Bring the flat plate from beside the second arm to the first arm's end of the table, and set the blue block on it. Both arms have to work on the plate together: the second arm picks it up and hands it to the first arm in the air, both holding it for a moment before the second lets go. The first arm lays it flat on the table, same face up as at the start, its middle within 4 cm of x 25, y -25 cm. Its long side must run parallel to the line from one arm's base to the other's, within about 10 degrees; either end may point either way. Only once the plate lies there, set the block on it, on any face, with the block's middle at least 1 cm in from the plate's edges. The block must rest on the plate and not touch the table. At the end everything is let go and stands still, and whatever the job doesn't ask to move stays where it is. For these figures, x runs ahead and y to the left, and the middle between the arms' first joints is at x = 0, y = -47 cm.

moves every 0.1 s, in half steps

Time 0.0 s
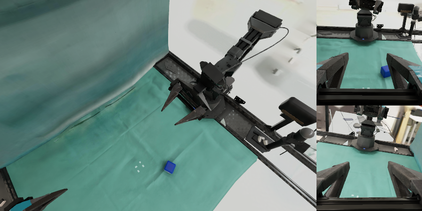C563 R511609297427496432433480572057 L450605239577506564564498423057

R493500509502504499500
R484500516504508499500
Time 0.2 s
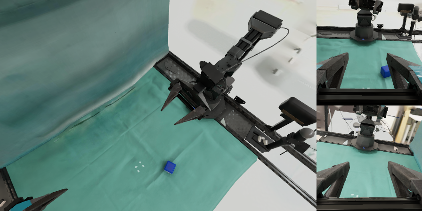C563 R511609298427496432434481572057 L450605239577506564564498423057

R467502539509520497500
R452500557511530494500
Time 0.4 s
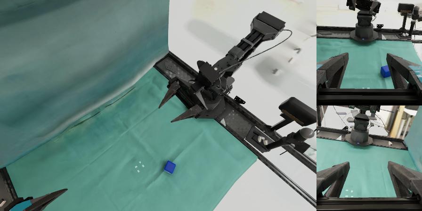C563 R509611300424500435437480575057 L450605239577506564564498423057

R438498585514542491500
R432496604515548488500
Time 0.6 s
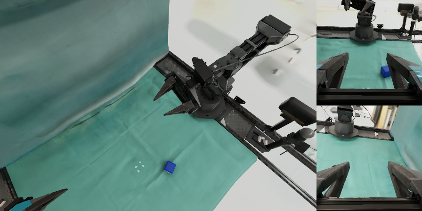C563 R503612310415507449448478583057 L450605239577506564564498423057

R437498619516552486500
R444504625516552484500
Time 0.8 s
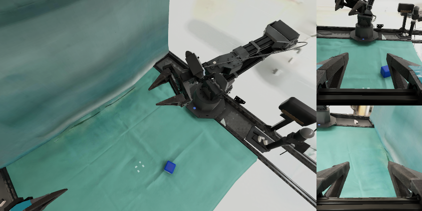C563 R498613321408514464462477589057 L450605239577506564564498423057

R457508627515552482500
R467512630513550483500
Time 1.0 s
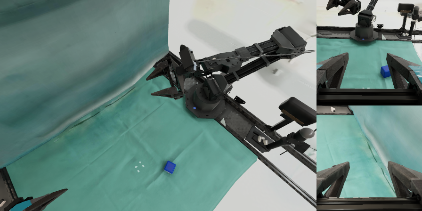C563 R495615332404521480475474593057 L450605239577506564564498423057

R478520632512550479500
R487524634511550475500
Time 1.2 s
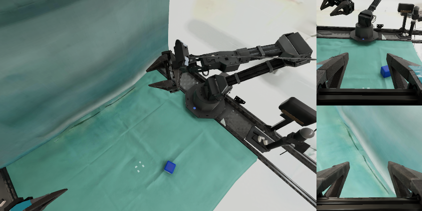C563 R494618343404529497488472595057 L450605239577506564564498423057

R499530633505550473500
R508532635503550472500
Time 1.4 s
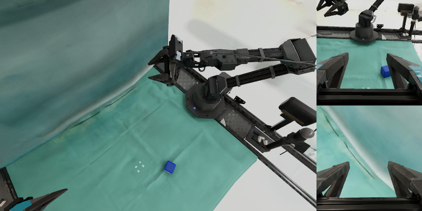C563 R495621355408537512501471596057 L450605239577506564564498423057

R522540632498548471500
R530544631496548470500
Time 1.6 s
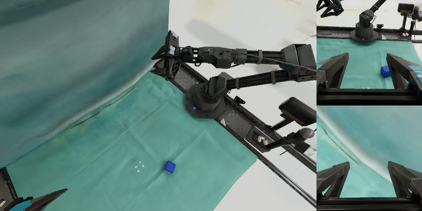C563 R498626367415546526513471595057 L450605239577506564564498423057

R543550625490546472500
R551554618486544471500
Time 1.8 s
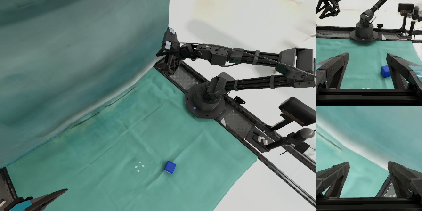C563 R502631377425555536523472593057 L450605239577506564564498423057

R559562611479544471500
R566568604476544472500
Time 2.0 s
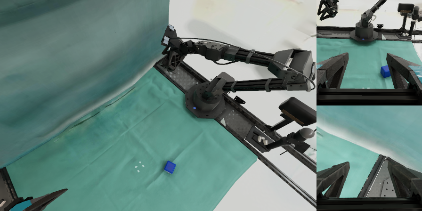C563 R507636384433562540531474591057 L450605239577506564564498423057

R570578592471540472500
R571582583467536473500
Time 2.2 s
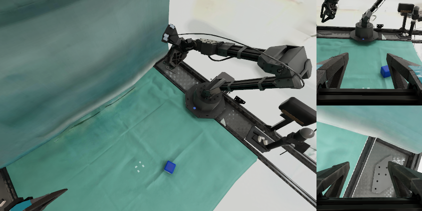C563 R515645394448574542543480588057 L450605239577506564564498423057

R563584567465530478500
R555582555465526485500
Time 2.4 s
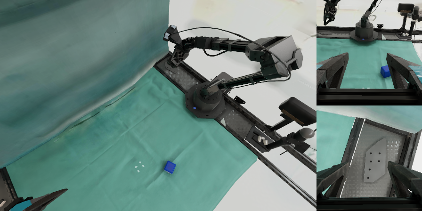C563 R522654399458583537550487586057 L450605239577506564564498423057

R539568539471518489500
R529558530474514492500
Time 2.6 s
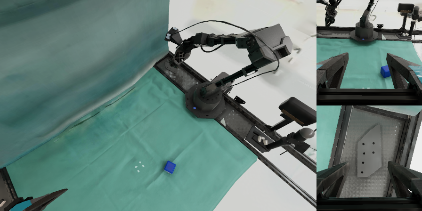C563 R526661402463588531555494583057 L450605239577506564564498423057

R515536520484508495500
R508520516491504499500
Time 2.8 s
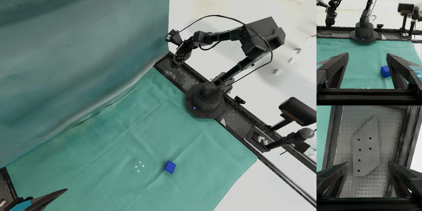C563 R527665403466590526557498582057 L450605239577506564564498423057

R500504513
R497496510
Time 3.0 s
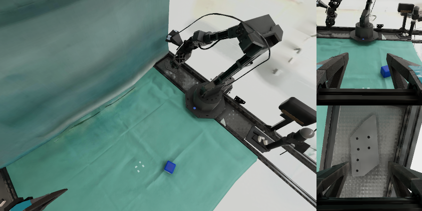C563 R528666403466591525557499582057 L450605239577506564564498423057

R494492508
R494490508
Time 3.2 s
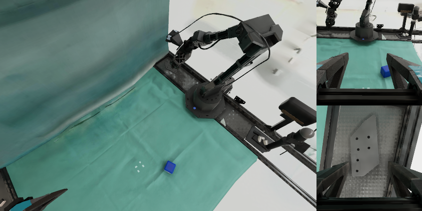C563 R528666403466590525558499582057 L450605239577506564564498423057

R494490508
R494490508
R496492506
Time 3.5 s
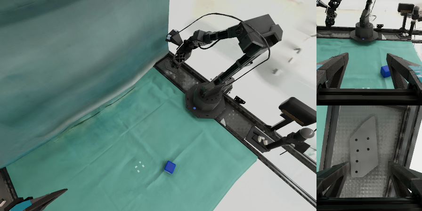C563 R528665404465590526557499582057 L450605239577506564564498423057

R497494503
R499496503
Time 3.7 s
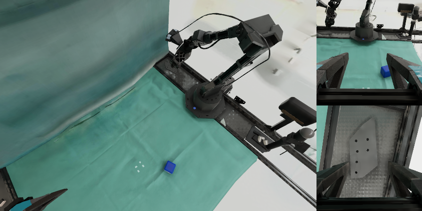C563 R527665404465590526557498582057 L450605239577506564564498423057

hold
hold
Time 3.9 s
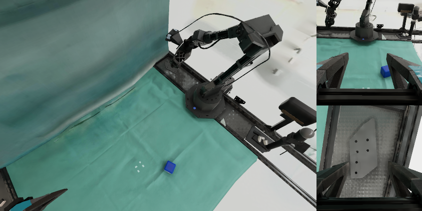C563 R527665404465590526557498582057 L450605239577506564564498423057

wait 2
R497504499
R496508499
R490520497503496501500
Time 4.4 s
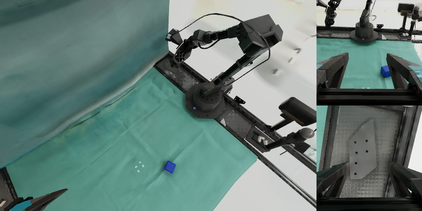C563 R527665405465589527557497582057 L450605239577506564564498423057

R487532494503494501500
R490538489
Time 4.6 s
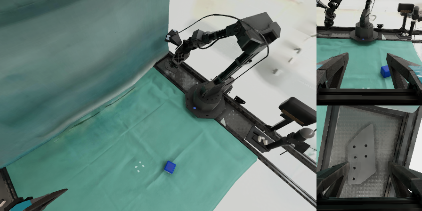C563 R526667406463588529555496583057 L450605239577506564564498423057

R494540483500496500500
R499534484
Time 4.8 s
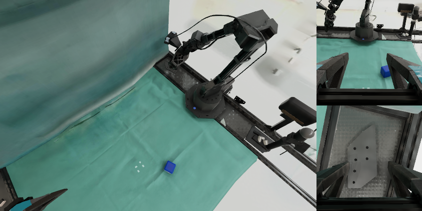C563 R525669406463588530554495584057 L450605239577506564564498423057

R500528483
R503520484
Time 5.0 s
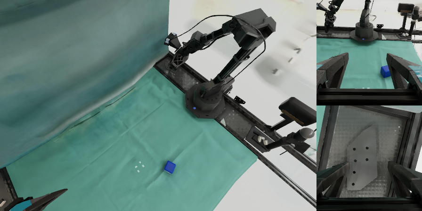C563 R525670406462588530555495584057 L450605239577506564564498423057

R502516482
R502512482
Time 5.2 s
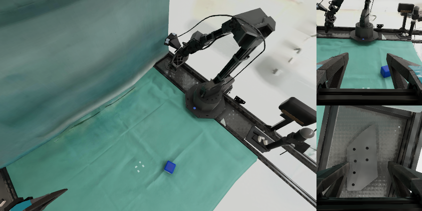C563 R525671406462588530555495583057 L450605239577506564564498423057

R503512484
R503512484
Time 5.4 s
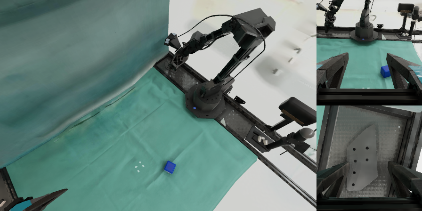C563 R525671406462588530555495583057 L450605239577506564564498423057

R503512484
R502510487
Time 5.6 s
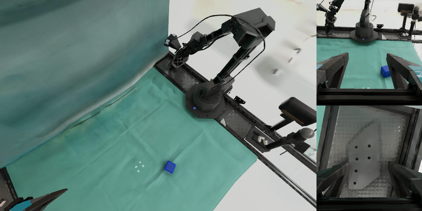C563 R525672405463588529555495584057 L450605239577506564564498423057

R501506491
R501502496
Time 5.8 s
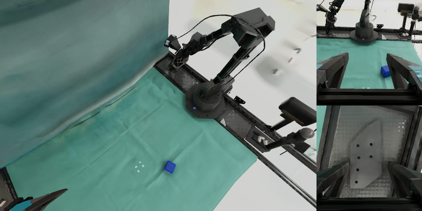C563 R525672404463588528554496584057 L450605239577506564564498423057

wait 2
R499502498
R499502496
R499504496497500499500
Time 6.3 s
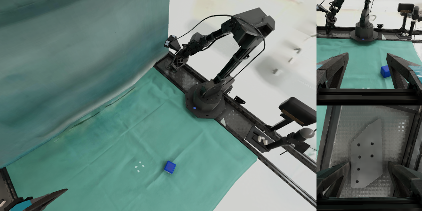C563 R525672403463589528554496584057 L450605239577506564564498423057

R501506496
R501510497496500499500
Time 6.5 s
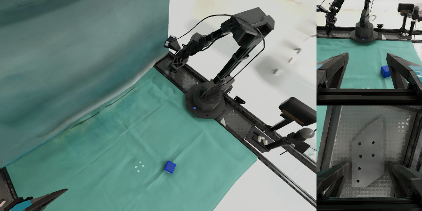C563 R525673403464589527554497584057 L450605239577506564564498423057

R501510497
R503510497496502499500
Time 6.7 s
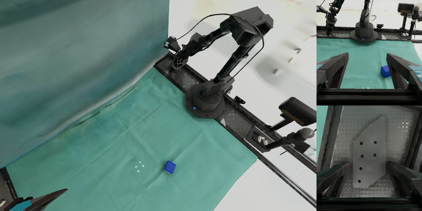C563 R525674403463589526553497585057 L450605239577506564564498423057

R500500500500500500500
R500500500
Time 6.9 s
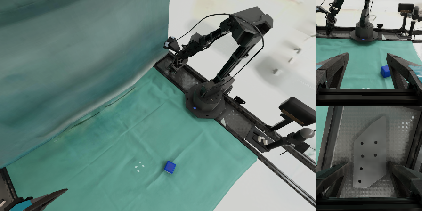C563 R525674402463589526553497585056 L450605239577506564564498423057

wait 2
R502502499
R502504499
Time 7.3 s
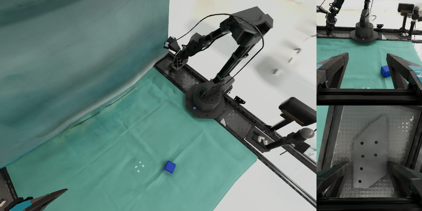C563 R525674402463589526553497585056 L450605239577506564564498423057

R501504502500502500460
R501504502500502500460
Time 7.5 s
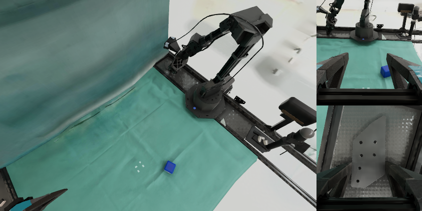C563 R525674402463589526553497585048 L450605239577506564564498423057

R501502502500500500460
R500500500500500500460
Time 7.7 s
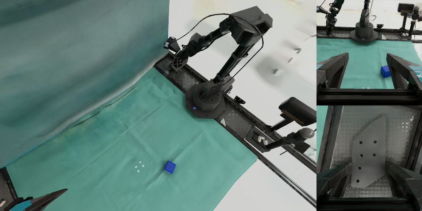C563 R525674403463589526553497585048 L450605239577506564564498423057

R502500499500500500460
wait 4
R501490497 L498502507501498502500
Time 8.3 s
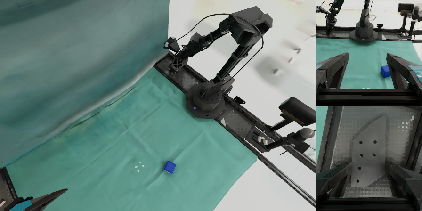C563 R525674402463589526553497585048 L450605239577506564564498423057

R499476496 L498504513
R490450491500492500490 L495510529500494506500
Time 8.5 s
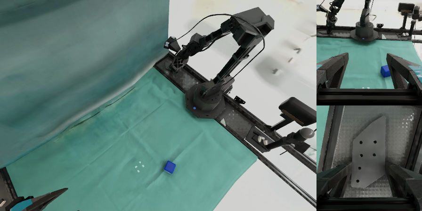C563 R525674402464590525554498584048 L450606240577506564564498423057

R482428485503484501490 L492514545502490512500
R466412474504464501490 L492520562503488514500
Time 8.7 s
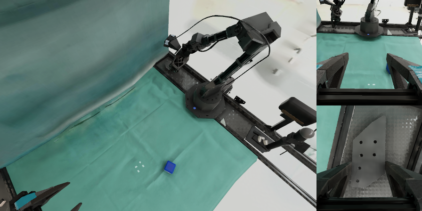C563 R525667399463590521548499588048 L449610244574511567567500426057

R452408466505448502490 L493516572503488514500
R437414446505442502490 L493520578501490516500
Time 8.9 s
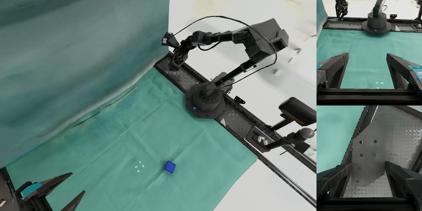C563 R522662396460590517538499593048 L448612249571513569569502428057

R427422430503442503490 L495520578499492515500
R414434409503442503490 L496520575497494516500
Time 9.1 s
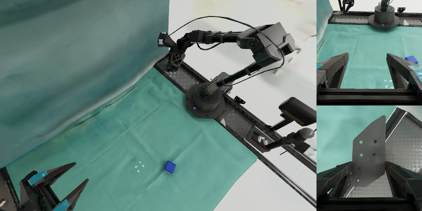C563 R517657390458590509520499598048 L447615256568519571571504430057

R405444397503444503490 L496522575496498514500
R403458390503450503490 L498524575494500513500
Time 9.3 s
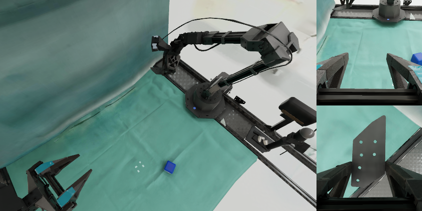C563 R507652378458591500499500600048 L447620263566525571572505431057

R400464387503454503490 L496524575494500513500
R399472385504458505490 L498528573492502513500
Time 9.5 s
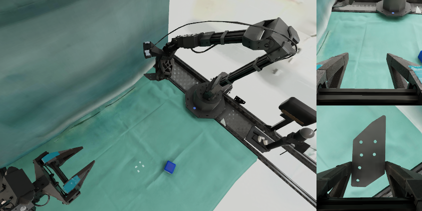C563 R499651368458591494485500599048 L446624270565531570572505431057

R396476383502458506490 L499528572492504513500
R396480382502462506490 L499528572491506511500
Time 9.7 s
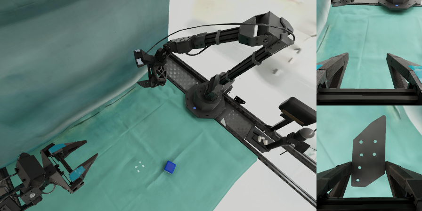C563 R493651360460591490475500597048 L446627274564535568571505430057

R396482382502464506490 L501528571493506511500
R395484380503466508490 L499528572493508509500
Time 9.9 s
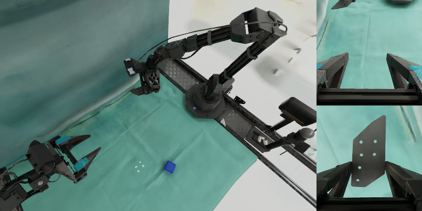C563 R483651347462591485462500593048 L446632281564542564569504428057

R394486378500466506490 L501530571491508510500
R393486378500468506490 L501530571491508510500
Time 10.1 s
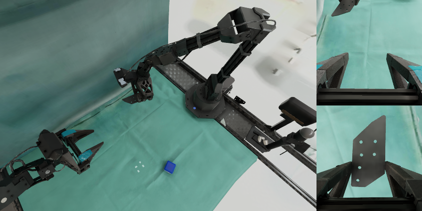C563 R475651337464591481453500588048 L446637287564547561568502426057

R394486376498470507490 L501530571493508511500
R401484384498472507490 L501526565494508508500
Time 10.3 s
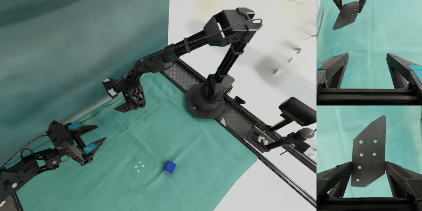C563 R467652327466591477444500583048 L446641292564551557566502425057

R408484392498474507490 L499522559496508508500
R421482413498480507490 L501514551498506507500
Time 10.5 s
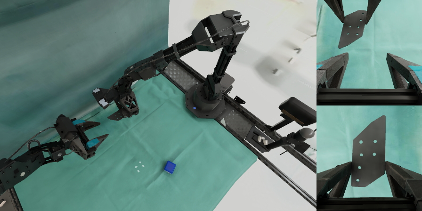C563 R462653321468591475439500580048 L446645296564554554564501423057

R432480426499484509490 L500506542499504504500
R448476446499490509490 L501494534
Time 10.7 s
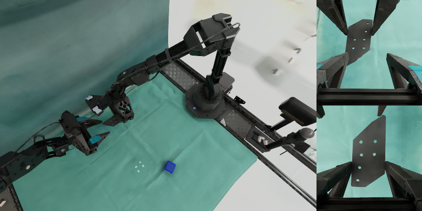C563 R456654315469592474435500576048 L446648299564557552563500422057

R462474462498494507490 L500486525504502501500
R473470478496498508490 L500480517
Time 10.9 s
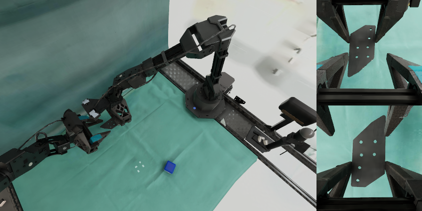C563 R454654312470592473433500574048 L446649301564558551562500421057

R478470486497500510490 L498474513
R483470487497500510490 L498472511506498498500
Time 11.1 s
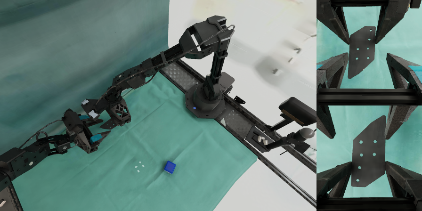C563 R454654312470592473433500574048 L446649301564558550562500421057

R482470489497500510490 L498474511506498498500
R483468489497500510490 L498474511506498498500
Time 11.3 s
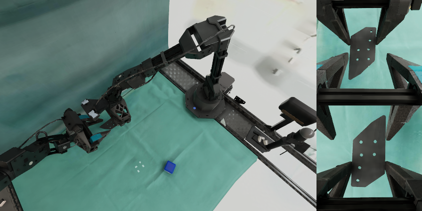C563 R453654311470592473433500574048 L446649301564558551562500421057

R483468487497500510490 L498476507
R488474489498500507490 L499480504
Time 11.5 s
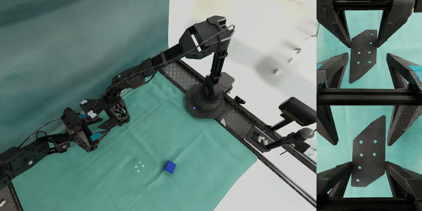C563 R452653311469591473433499574048 L446648302564557551562501422057

R492480494 L499482504
R496484499 L501488502
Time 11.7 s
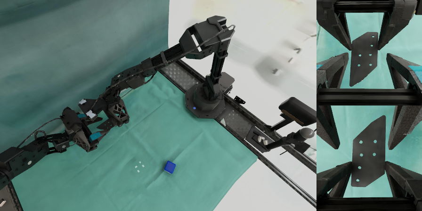C563 R452652310468591472433499574048 L446647302564557552562501422057

R498488501 L500492500
R498492501
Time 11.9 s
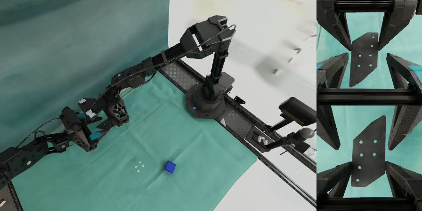C563 R452651310467590472433498574048 L446646302564556552562501422057

hold
hold
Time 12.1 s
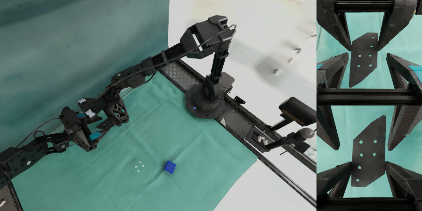C563 R451651310467590472433498574048 L446646302564556552562502422057

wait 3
L502502506500502500500
L502504512501504502500
L501506516501506502500
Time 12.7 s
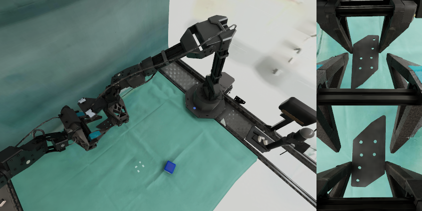C563 R452651310467590472433498574048 L447645303565555552561503421057

L500512513
L500522506
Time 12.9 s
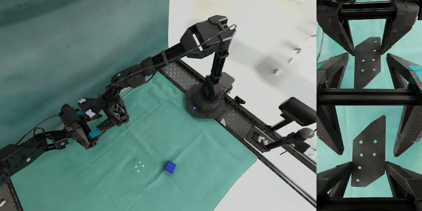C563 R451651310467590472433498574048 L446645304565555552560503420057

L501528502494502502500
L502526499494502502500
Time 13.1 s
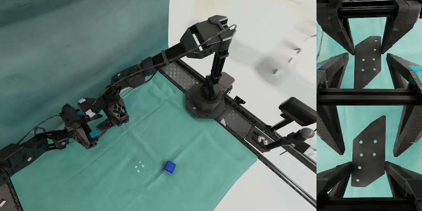C563 R451651310467590472433498574048 L446646304565556551560503420057

L500526500494500502500
L500528500494500500500
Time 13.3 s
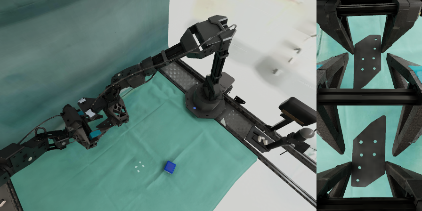C563 R451651310467590472433498574048 L447646304565556551560503420057

L500526500494500500500
L500528500494500502500
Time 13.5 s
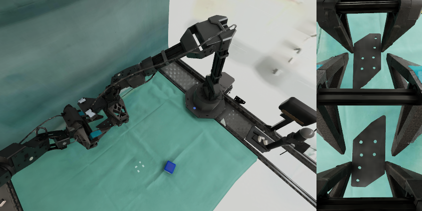C563 R451651310467590472433498574048 L447647304565557550560502420057

L500530500494500502500
L500528500494500502500
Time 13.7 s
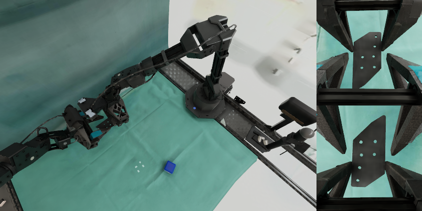C563 R451651310467590472433498574048 L446649304565557550560501420057

L500530500494500502500
L500530500492500503500
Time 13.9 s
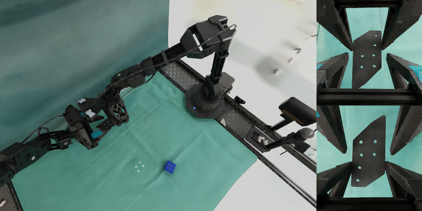C563 R451651310467590472433498574048 L446650304565558550560501420057

L499526498494502502500
L501528497494502502500
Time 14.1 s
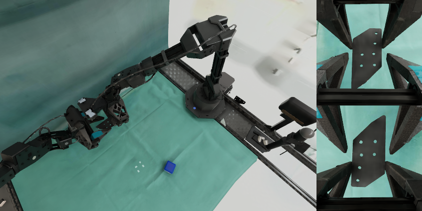C563 R451651310467590472433498574048 L446651304565558549560500420057

L500528500494502502500
L500526500
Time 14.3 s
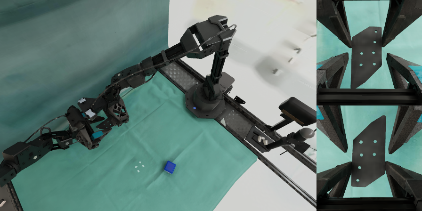C563 R451651310467590472433498574048 L446652304565559548560500420057

L500520500
L500516500
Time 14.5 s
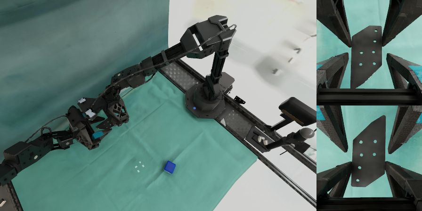C563 R451651310467590472433498574048 L446652304565559548560499420057

L500516500
L500516500
L500516500
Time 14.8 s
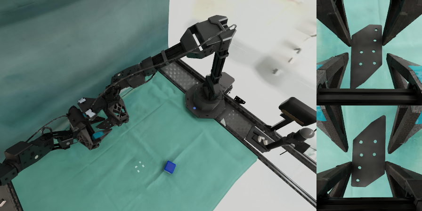C563 R451651310467590472433498574048 L447653304565560548560499420057

L499510498
L500506500
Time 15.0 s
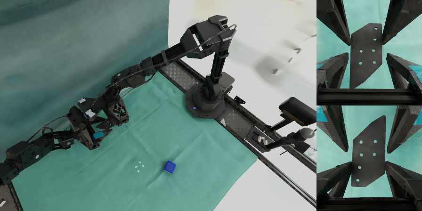C563 R451651310467590472433498574048 L447654304565560547560499420057

L498504501
hold
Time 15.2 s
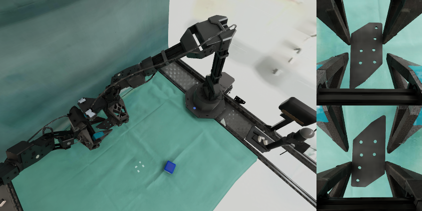C563 R451651310467590472433498574048 L446654304565560547560498420057

hold
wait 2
L502500499500500500460
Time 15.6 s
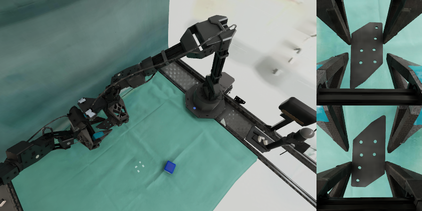C563 R451651310467590472433498574048 L446654304565560547560498420052

L502500499500500500460
L500500500500498500460
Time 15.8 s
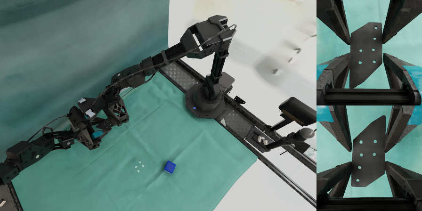C563 R451651310467590472433498574048 L446654304565560547560498420046

L500500500500498500460
L500500500500500500460
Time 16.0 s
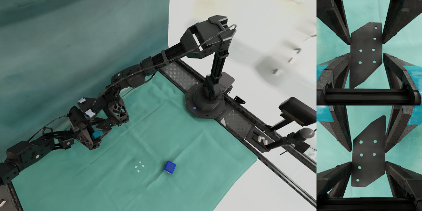C563 R451651310467590473433498574048 L446654304565560547560499420046

hold
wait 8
R500502500499500498514
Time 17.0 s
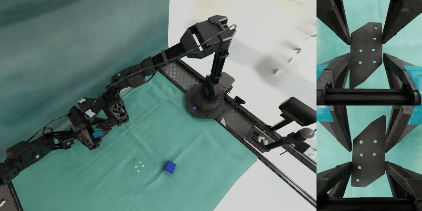C563 R451651310467590473433498574048 L446654304565560547560499420046

R500500500498500501510
R500500500500500500508
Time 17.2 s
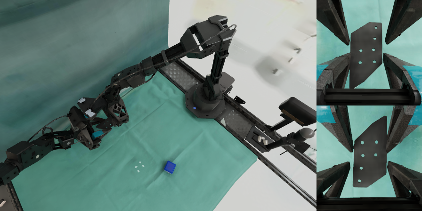C563 R452651310467590472433499575055 L446654304565560547560498420046

hold
R499502504
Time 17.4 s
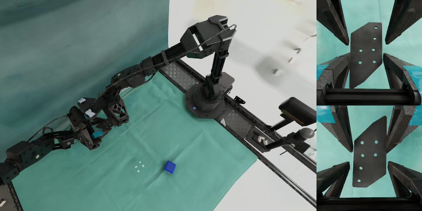C563 R451651310467590472433499575056 L446654304565560547560498420046

hold
hold
R504486505
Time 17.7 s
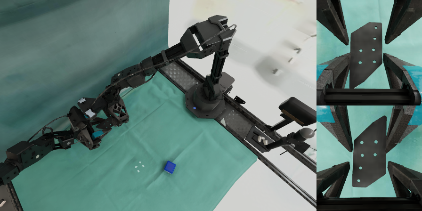C563 R451651310467590472433498574056 L446654304565560547560498420046

R507468508
R523436524497510503500 L491500493
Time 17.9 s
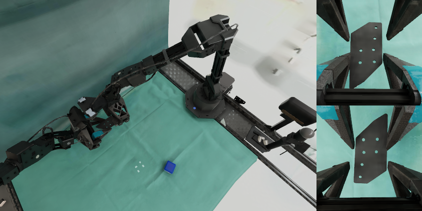C563 R452649310468591472433499574056 L446654304565560547560498420046

R536412543496522506500 L484500484
R559414573493538509500 L455504469
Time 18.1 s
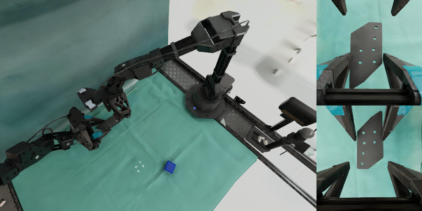C563 R456638313462589473439498579056 L445655302565561546559498420046

R575430595493548511500 L434502455500496500490
R586452610495550510500 L407504445500494500490
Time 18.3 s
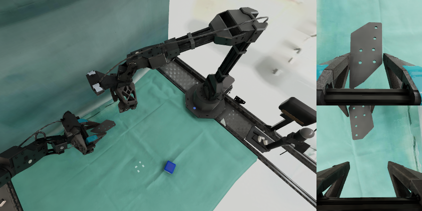C563 R464631321455586477451498587056 L439656299564561547560498420046

R593466616496546508500 L389512437500492500490
R597482621498540505500 L382520433500494500490
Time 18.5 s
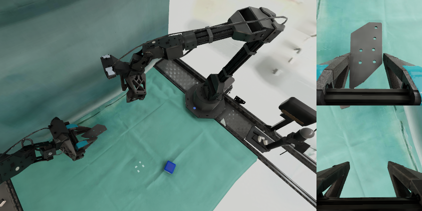C563 R472627331449584482463498593056 L429658294563561548561499421046

R597490623498536505500 L382526433500494500490
R593502616497532503500 L384536434497494499490
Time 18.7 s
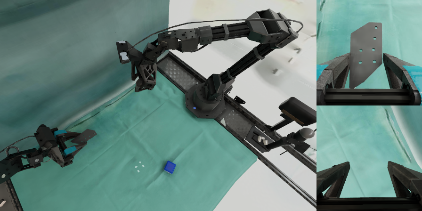C563 R481624341444582487473497596056 L418660289562561549563499422046

R586508608498528501500 L388542433497494499490
R570514588497522499500 L392552433497494499490
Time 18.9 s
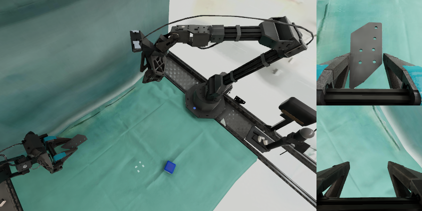C563 R487623348442581490479497598056 L410663285561561550564500423046

R559518573497518497500 L399562435496496499490
R540522548496512495500 L425566441495498498490
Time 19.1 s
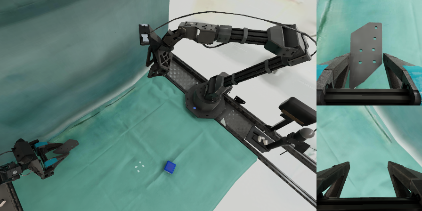C563 R493622356440580494486496599056 L398668280559561552566501424046

R526522531496508493500 L444566447493498498490
R513522514496504493500 L471552459495498498490
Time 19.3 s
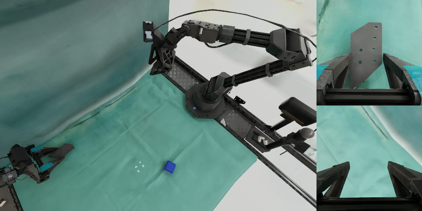C563 R495622358439579495487496599056 L393673276558562552566501425046

R506522506496502493500 L488540470494500496490
R503524503496502493500 L501532478494500496490
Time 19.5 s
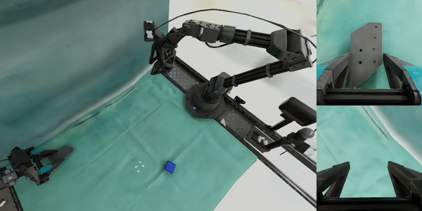C563 R495622358439579495487496599056 L392675275559562552566501425046

R501524504496502493500 L505528484
R501524504497502492500 L506526485
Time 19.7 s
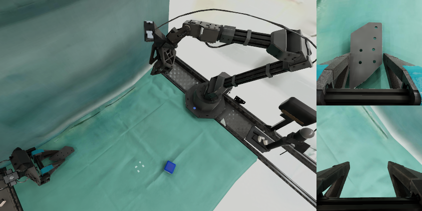C563 R496622358439579495487497599056 L392677275559562552566500425046

R499524504497502492500 L506526485
R499518504 L506524485
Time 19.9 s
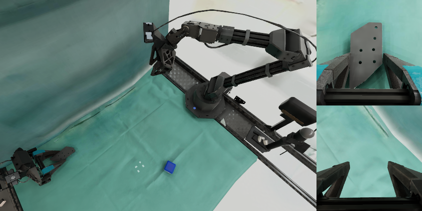C563 R496624358441580494488498599056 L392678275559562552566500425046

R499512503 L506522485
R501506502 L504516486
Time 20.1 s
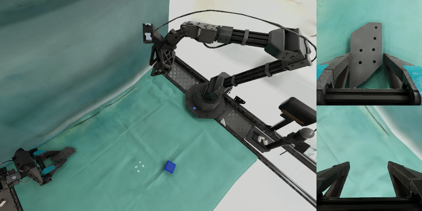C563 R496625358441581494488498599056 L392679275559562552566500425046

L504512486
L506510485
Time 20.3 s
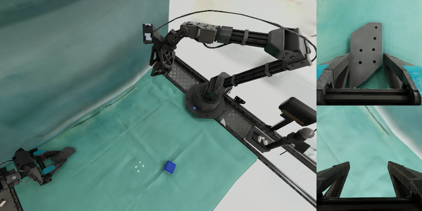C563 R496625358442581494488498599056 L392679275559562552566500425046

L506510485
L506510485
L506510485
L504510488
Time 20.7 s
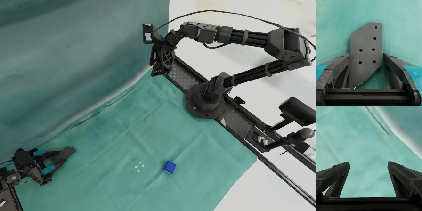C563 R496625358442581494488498599056 L392679275559562552567500425046

L504510488
L505510490
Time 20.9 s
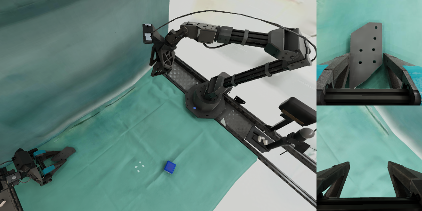C563 R496625358442581494488498599056 L392679275559561552567500425046

L505508490
L504504488497502499514
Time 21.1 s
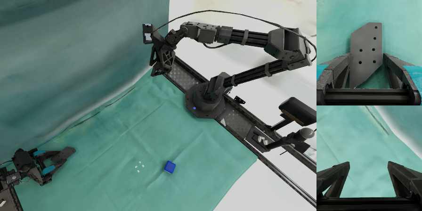C563 R496625358442581494488498599056 L392679275559561553567500425046

L505500490497502499511
L505500490496502499509
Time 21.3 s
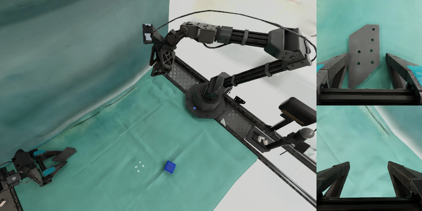C563 R496625358442581494488498599056 L392679274560561552566499424054

L502500493
L502492495501500502500
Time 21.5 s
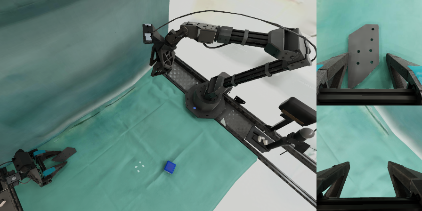C563 R496625358442581494488498599056 L392679274560561551565499424055

L503486497505500502500
L520464497508496512500
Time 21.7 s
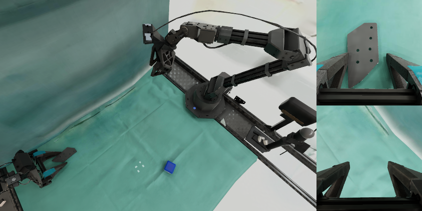C563 R496625358442581494488498599056 L392679273559562552566500425055

L538440500513492521500
L580424500517492530500
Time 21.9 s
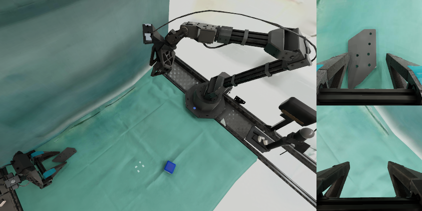C563 R496625358442581494488498599056 L395674273552564556569508428055

L615422496517494532500
L640432490513502525500
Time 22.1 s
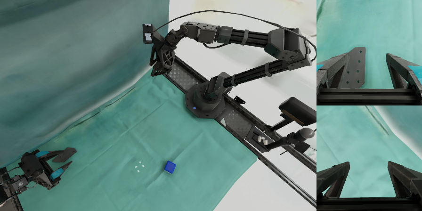C563 R496625358442581494488498599056 L406668273545566560568518429055

L644444488508504518500
L644458488501506510500
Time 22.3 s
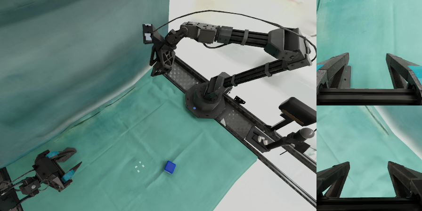C563 R496625358442581494488498599056 L418664271542568560565523428055

L649464489498506505500
L651464497494504500500
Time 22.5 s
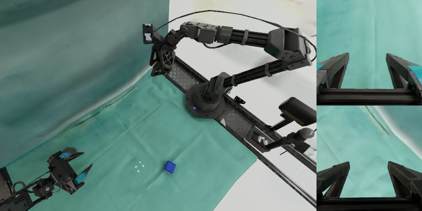C563 R496625358442581494488498599056 L431662269542571557563523426055

L656466497491502499500
L657472497491500499500
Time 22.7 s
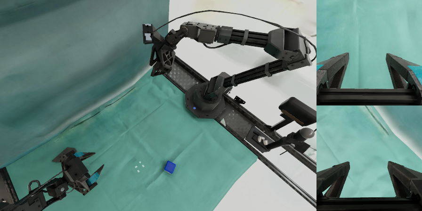C563 R496625358442581494488498599056 L444660269542573555563521425055

L659478496492498501500
L659482496491492499500
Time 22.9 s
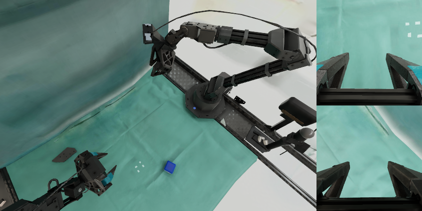C563 R496625358442581494488498599056 L457660268540575553564518425055

L661484495491488499500
L661488493489482498500
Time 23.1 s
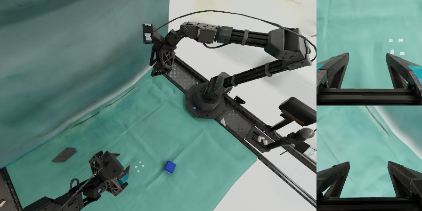C563 R496625358442581494488498599056 L469660267537577551567516428055

L662492491486478496500
L664498490480472496500
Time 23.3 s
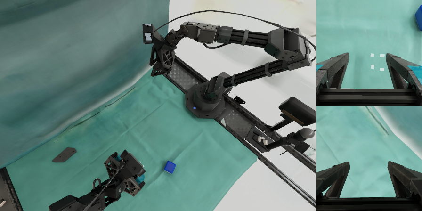C563 R496625358442581494488498599056 L483661267533580550572512432055

L663500488475468494500
L646500488472468493500
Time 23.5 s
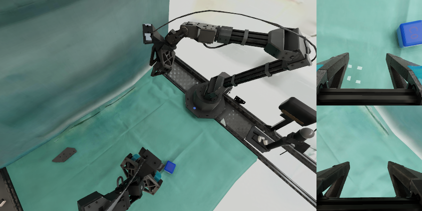C563 R496625358442581494488498599056 L495663266528585545579507439055

L631500489470470491500
L601496493474474492500
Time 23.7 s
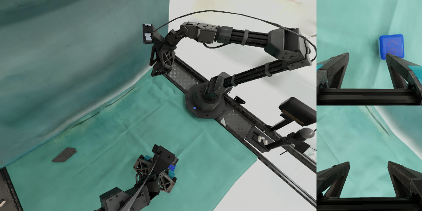C563 R496625358442581494488498599056 L503665265525588541584502445055

L578492494478480493500
L556484496487488492500
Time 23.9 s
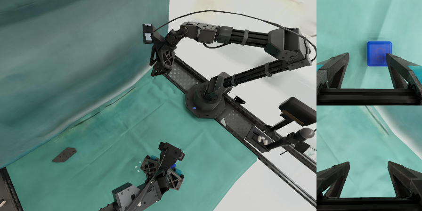C563 R496625358442581494488498599056 L509667265522591535588497452055

L541478496493494492500
L531472498497498492500
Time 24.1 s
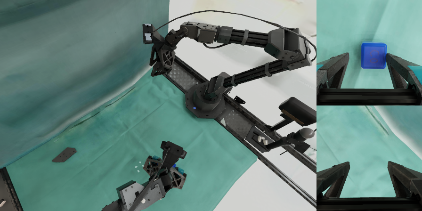C563 R496625358442581494488498599056 L512669264522592532589495455055

L523468499502500493500
L519468500504502494500
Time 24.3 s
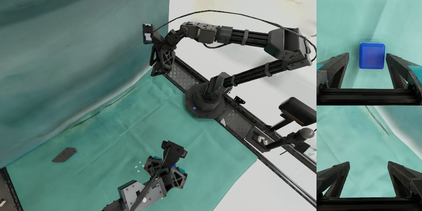C563 R496625358442581494488498599056 L512669264522593531589494455055

L518466502506502494500
L518466502506502494500
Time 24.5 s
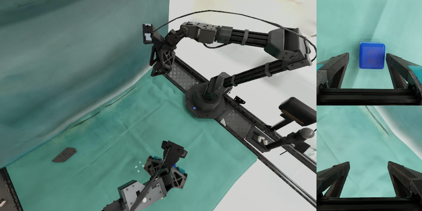C563 R496625358442581494488498599056 L512669264522593531589494455055

L519466500504502494500
L516474497504502494500
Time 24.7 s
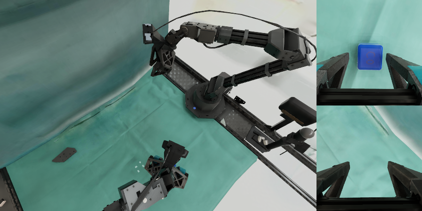C563 R496625358442581494488498599056 L513667264523592531589494455055

L512480498
L506482500
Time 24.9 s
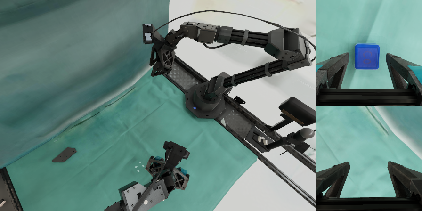C563 R496625358442581494488498599056 L514667264523592532589494454055

L503486501
L503484501
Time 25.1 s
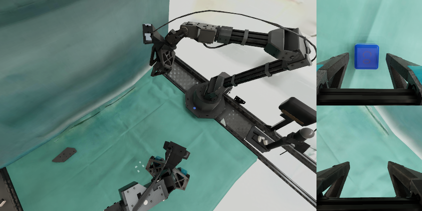C563 R496625358442581494488498599056 L514666264524592532589493454055

L501488502
L501494502
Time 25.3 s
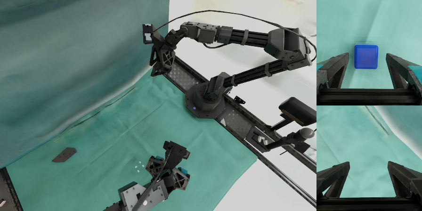C563 R496625358442581494488498599056 L514666264524591532589493454055

L501496502
hold
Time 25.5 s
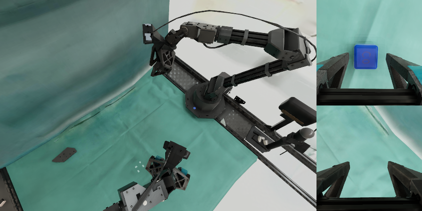C563 R496625358442581494488498599056 L515665264524591533589493454055

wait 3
L502504499499502503500
L501510497498504505500
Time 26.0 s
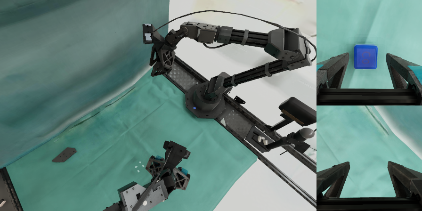C563 R496625358442581494488498599056 L515665264525591533588493454055

L499520496498504505500
L497534497496502508500
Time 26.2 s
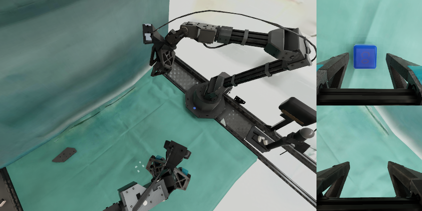C563 R496625358442581494488498599056 L515664264525591532588493453055

L494548496494502508500
L492558494495502510500
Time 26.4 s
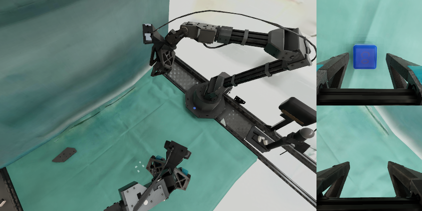C563 R496625358442581494488498599056 L515666264524592532588493453055

L492564496495502510500
L492564496496502512500
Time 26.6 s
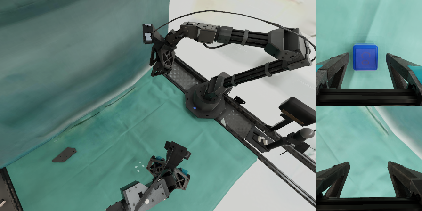C563 R496625358442581494488498599056 L515669263523592531588494453055

L492562496495500510500
L495554498495500510500
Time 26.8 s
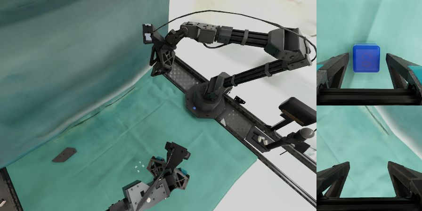C563 R496625358442581494488498599056 L515672263521593530588495453055

L495546498496502508500
L495538498496500508500
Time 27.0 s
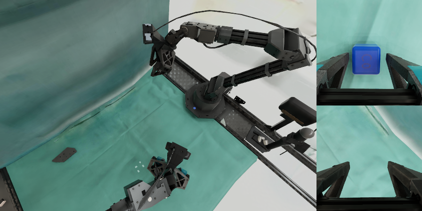C563 R496625358442581494488498599056 L515673264520593530588496453055

L495532498498500505500
L494532496498500505500
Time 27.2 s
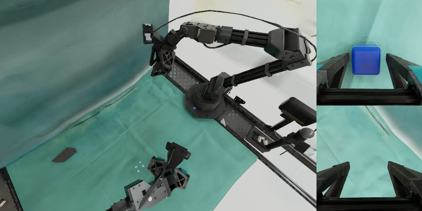C563 R496625358442581494488498599056 L515673264520593530588496453055

L495528498498502505500
L494530496496502506500
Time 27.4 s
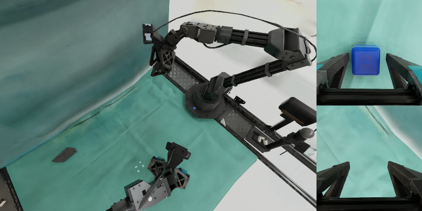C563 R496625358442581494488498599056 L515673264521593530588496453055

L492530496496500506500
L495522498
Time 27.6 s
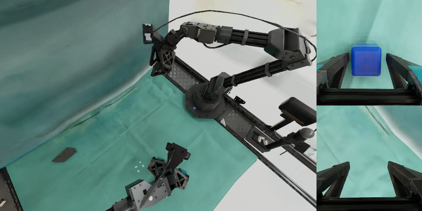C563 R496625358442581494488498599056 L514676263519594529588497453055

L496514499
L498506501
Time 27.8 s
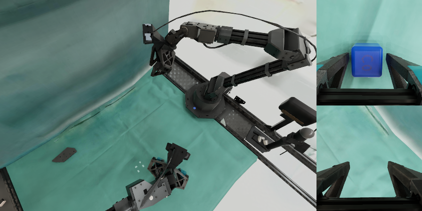C563 R496625358442581494488498599056 L514677263518594528588497453055

hold
hold
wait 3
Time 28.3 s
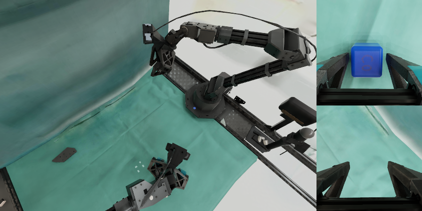C563 R496625358442581494488498599056 L514677263518594528588497453055

L501498502502500499460
L500500500500500500460
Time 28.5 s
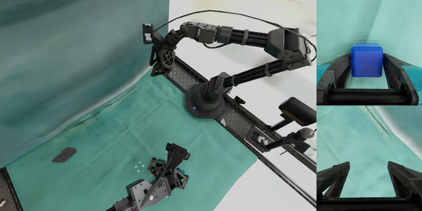C563 R496625358442581494488498599056 L514677263518594528588497453041

L500500500500500500460
L500500500500500500461
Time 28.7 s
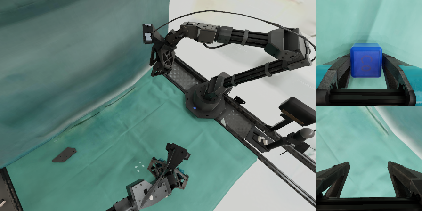C563 R496625358442581494488498599056 L514677263518594528588497453039

L500498500500500500461
L500500500500500500461
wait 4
L496488501
L492476501
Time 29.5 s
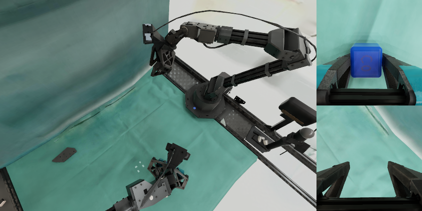C563 R496625358442581494488498599056 L514677263518594528588497453039

L463458504502502499490
L433440508
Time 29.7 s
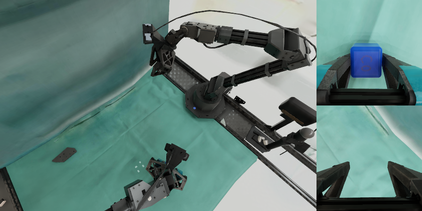C563 R496625358442581494488498599056 L511675262517595528587498451039

L394432518501506497490
L365436525503510497490
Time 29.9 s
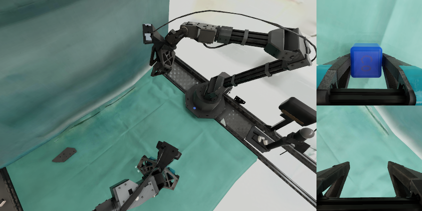C563 R496625358442581494488498599056 L505671263518594528586499450039

L348450525501510497490
L345462522501510497490
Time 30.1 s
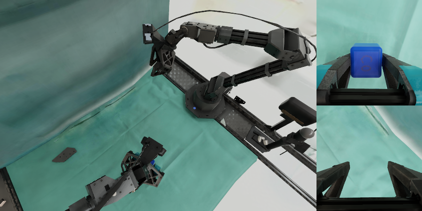C563 R496625358442581494488498599056 L488666267520594527583499445039

L345472515501508497490
L344478514501508497490
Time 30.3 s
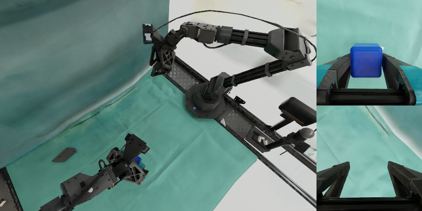C563 R496625358442581494488498599056 L478664268521594527582499442039

L343488512500508500490
L342492514500506500490
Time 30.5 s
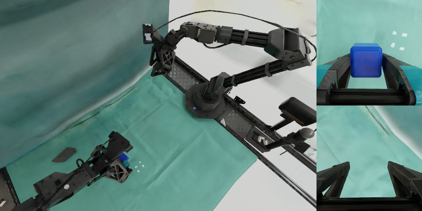C563 R496625358442581494488498599056 L465662270522594527579499439039

L343500512499506498490
L345504511499506498490
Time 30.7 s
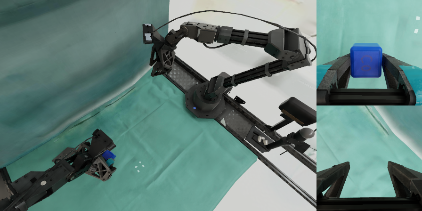C563 R496625358442581494488498599056 L447661272523594527576500435039

L345510511499506498490
L347514510497504499490
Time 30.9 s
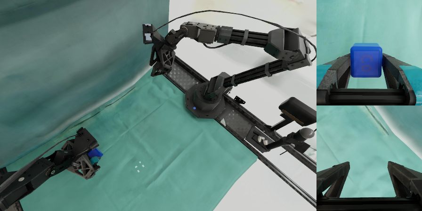C563 R496625358442581494488498599056 L437661273523593527574501432039

L347518510497504497490
L348526508497506497490
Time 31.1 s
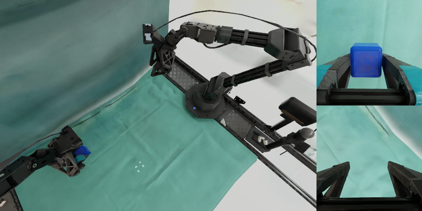C563 R496625358442581494488498599056 L423662275524593527571502430039

L360534504497506497490
L378538502497504497490
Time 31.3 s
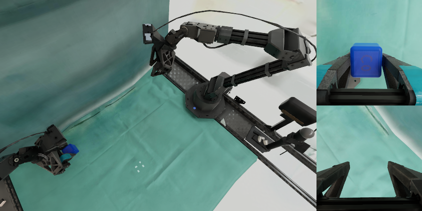C563 R496625358442581494488498599056 L407663278525593528568504427039

L406546498494502496490
L430554494492500496490
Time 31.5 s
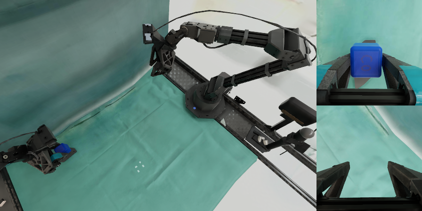C563 R496625358442581494488498599056 L398666279525593527567504425039

L458548493492498496490
L476540491492496496490
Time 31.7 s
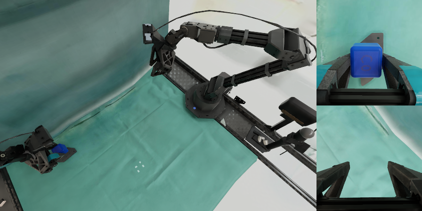C563 R496625358442581494488498599056 L395669279526593527566503425039

L493528492494496496490
L499522490494496496490
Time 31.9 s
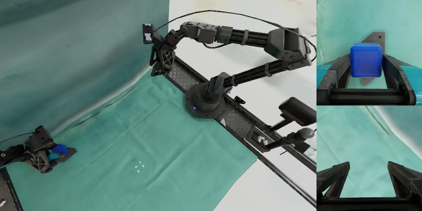C563 R496625358442581494488498599056 L394670279526593527566503425039

L501518489494496496490
L501518489495498498490
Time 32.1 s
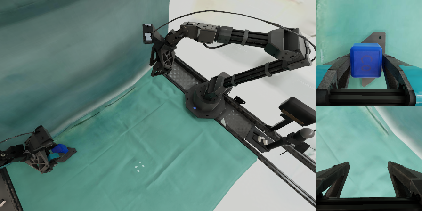C563 R496625358442581494488498599056 L394670279526593527567503425039

L500518487493498498490
L502518487493498498490
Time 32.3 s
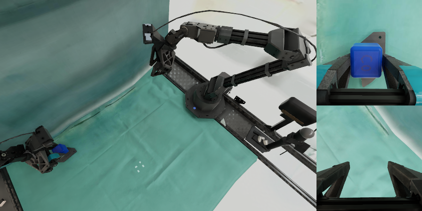C563 R496625358442581494488498599056 L394670279526593526567502425039

L502514489495498498490
L502508493
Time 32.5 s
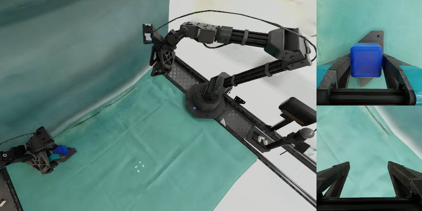C563 R496625358442581494488498599056 L394671278527593525567501426039

L501504496
hold
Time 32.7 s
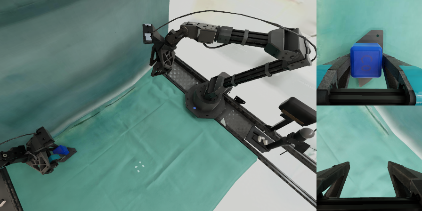C563 R496625358442581494488498599056 L394672278527593525567500426039

hold
L499504498498494501490
L497506499497490499490
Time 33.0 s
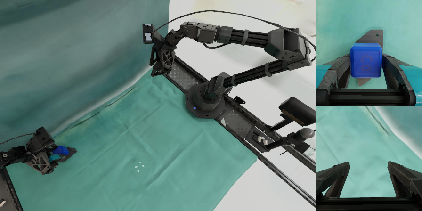C563 R496625358442581494488498599056 L394672278527593525568500427039

L499510498497492499490
L499512498
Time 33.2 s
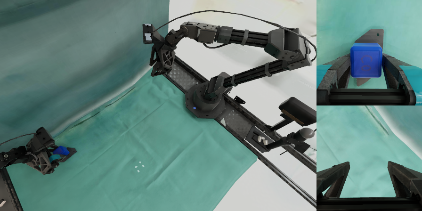C563 R496625358442581494488498599056 L394673277526593524570499429039

L501512497496498501490
L501512497
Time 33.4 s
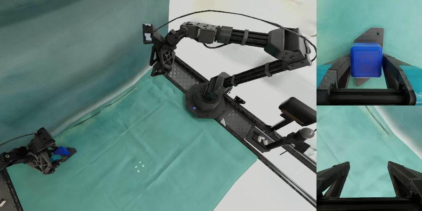C563 R496625358442581494488498599056 L394674277526594523571498430039

L503512497496502499490
L501512496
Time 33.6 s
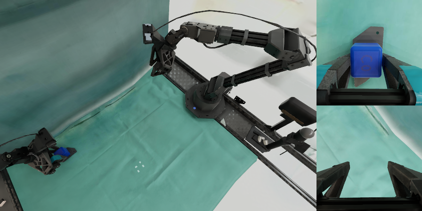C563 R496625358442581494488498599056 L394675276526594523571497430039

L502512499496500499490
L500500500500500500490
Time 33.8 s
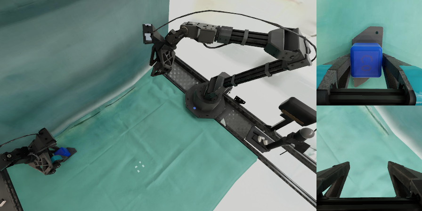C563 R496625358442581494488498599056 L394675276527594522571496430039

L500500500
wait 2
L502500499500500500518
L502500499500500500518
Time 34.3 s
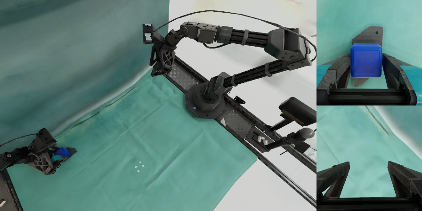C563 R496625358442581494488498599056 L394676276527594522571496430047

L500500500500500500515
hold
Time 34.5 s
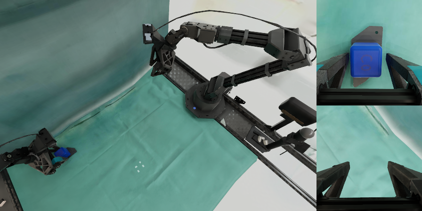C563 R496625358442581494488498599056 L394676276527594522571496430055

L500490500
L500480500
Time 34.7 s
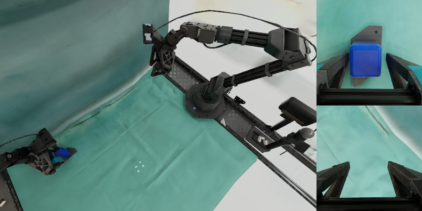C563 R496625358442581494488498599056 L394676276527594521571495430055

L497450497
L493418498
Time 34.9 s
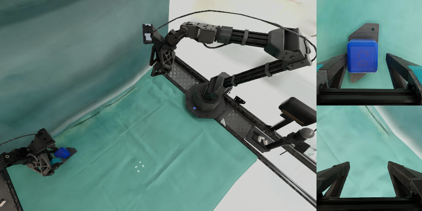C563 R496625358442581494488498599056 L394674275527594520571494430055

L487400492
L481396488
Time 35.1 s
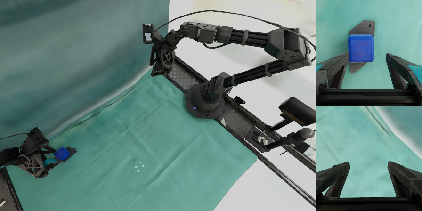C563 R496625358442581494488498599056 L393665272527594519571494430055

L477406483
L476416481
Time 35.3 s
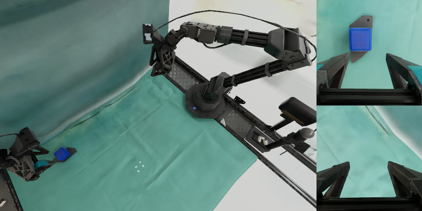C563 R496625358442581494488498599056 L392659270527594520571494430055

L480438486
L485454493
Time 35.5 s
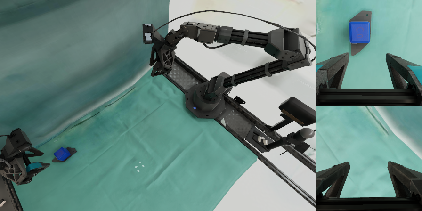C563 R496625358442581494488498599056 L390654268527594520571494429055

L490470501
L494478508
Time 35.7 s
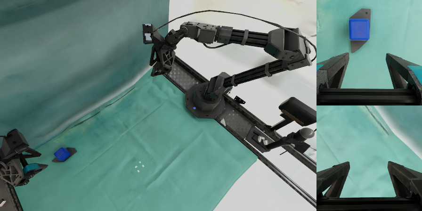C563 R496625358442581494488498599056 L390653267527594520571494430055

L496482512
L497484510
L497484510
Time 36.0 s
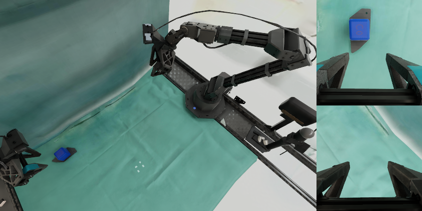C563 R496625358442581494488498599056 L390653267527594520571494429055

L496484512
L496490508
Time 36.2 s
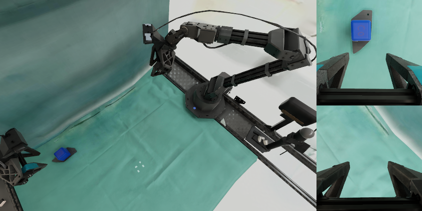C563 R496625358442581494488498599056 L390652268527594521571495429055

L498492505
L499496503
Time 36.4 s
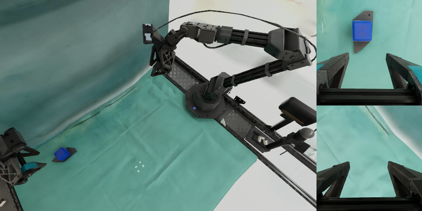C563 R496625358442581494488498599056 L389651268527594521571496430055

hold
hold
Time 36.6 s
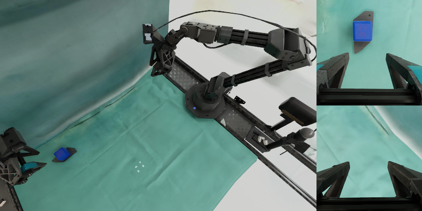C563 R496625358442581494488498599056 L389651268527594522571496430055

hold
hold
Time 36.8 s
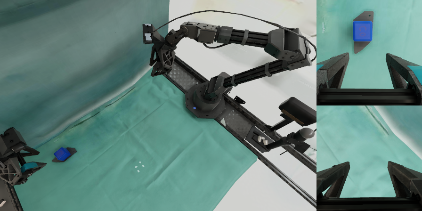C563 R496625358442581494488498599056 L389651268527594522571496430055

hold
hold
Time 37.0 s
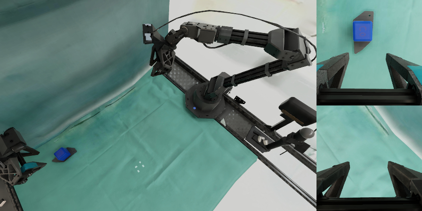C563 R496625358442581494488498599056 L389651268527594522571496430055

hold
hold
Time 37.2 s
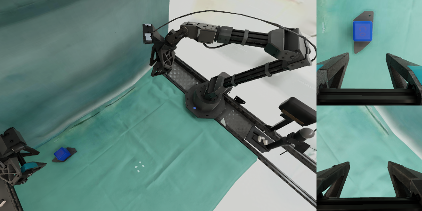C563 R496625358442581494488498599056 L389651268527594522571496430055

hold
hold
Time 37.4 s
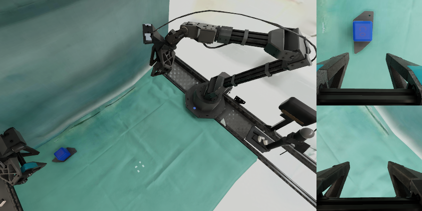C563 R496625358442581494488498599056 L389651268527594522571496430055

hold
hold
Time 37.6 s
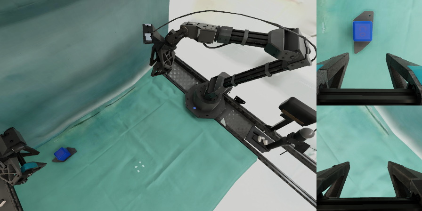C563 R496625358442581494488498599056 L389651268527594522571496430055

done
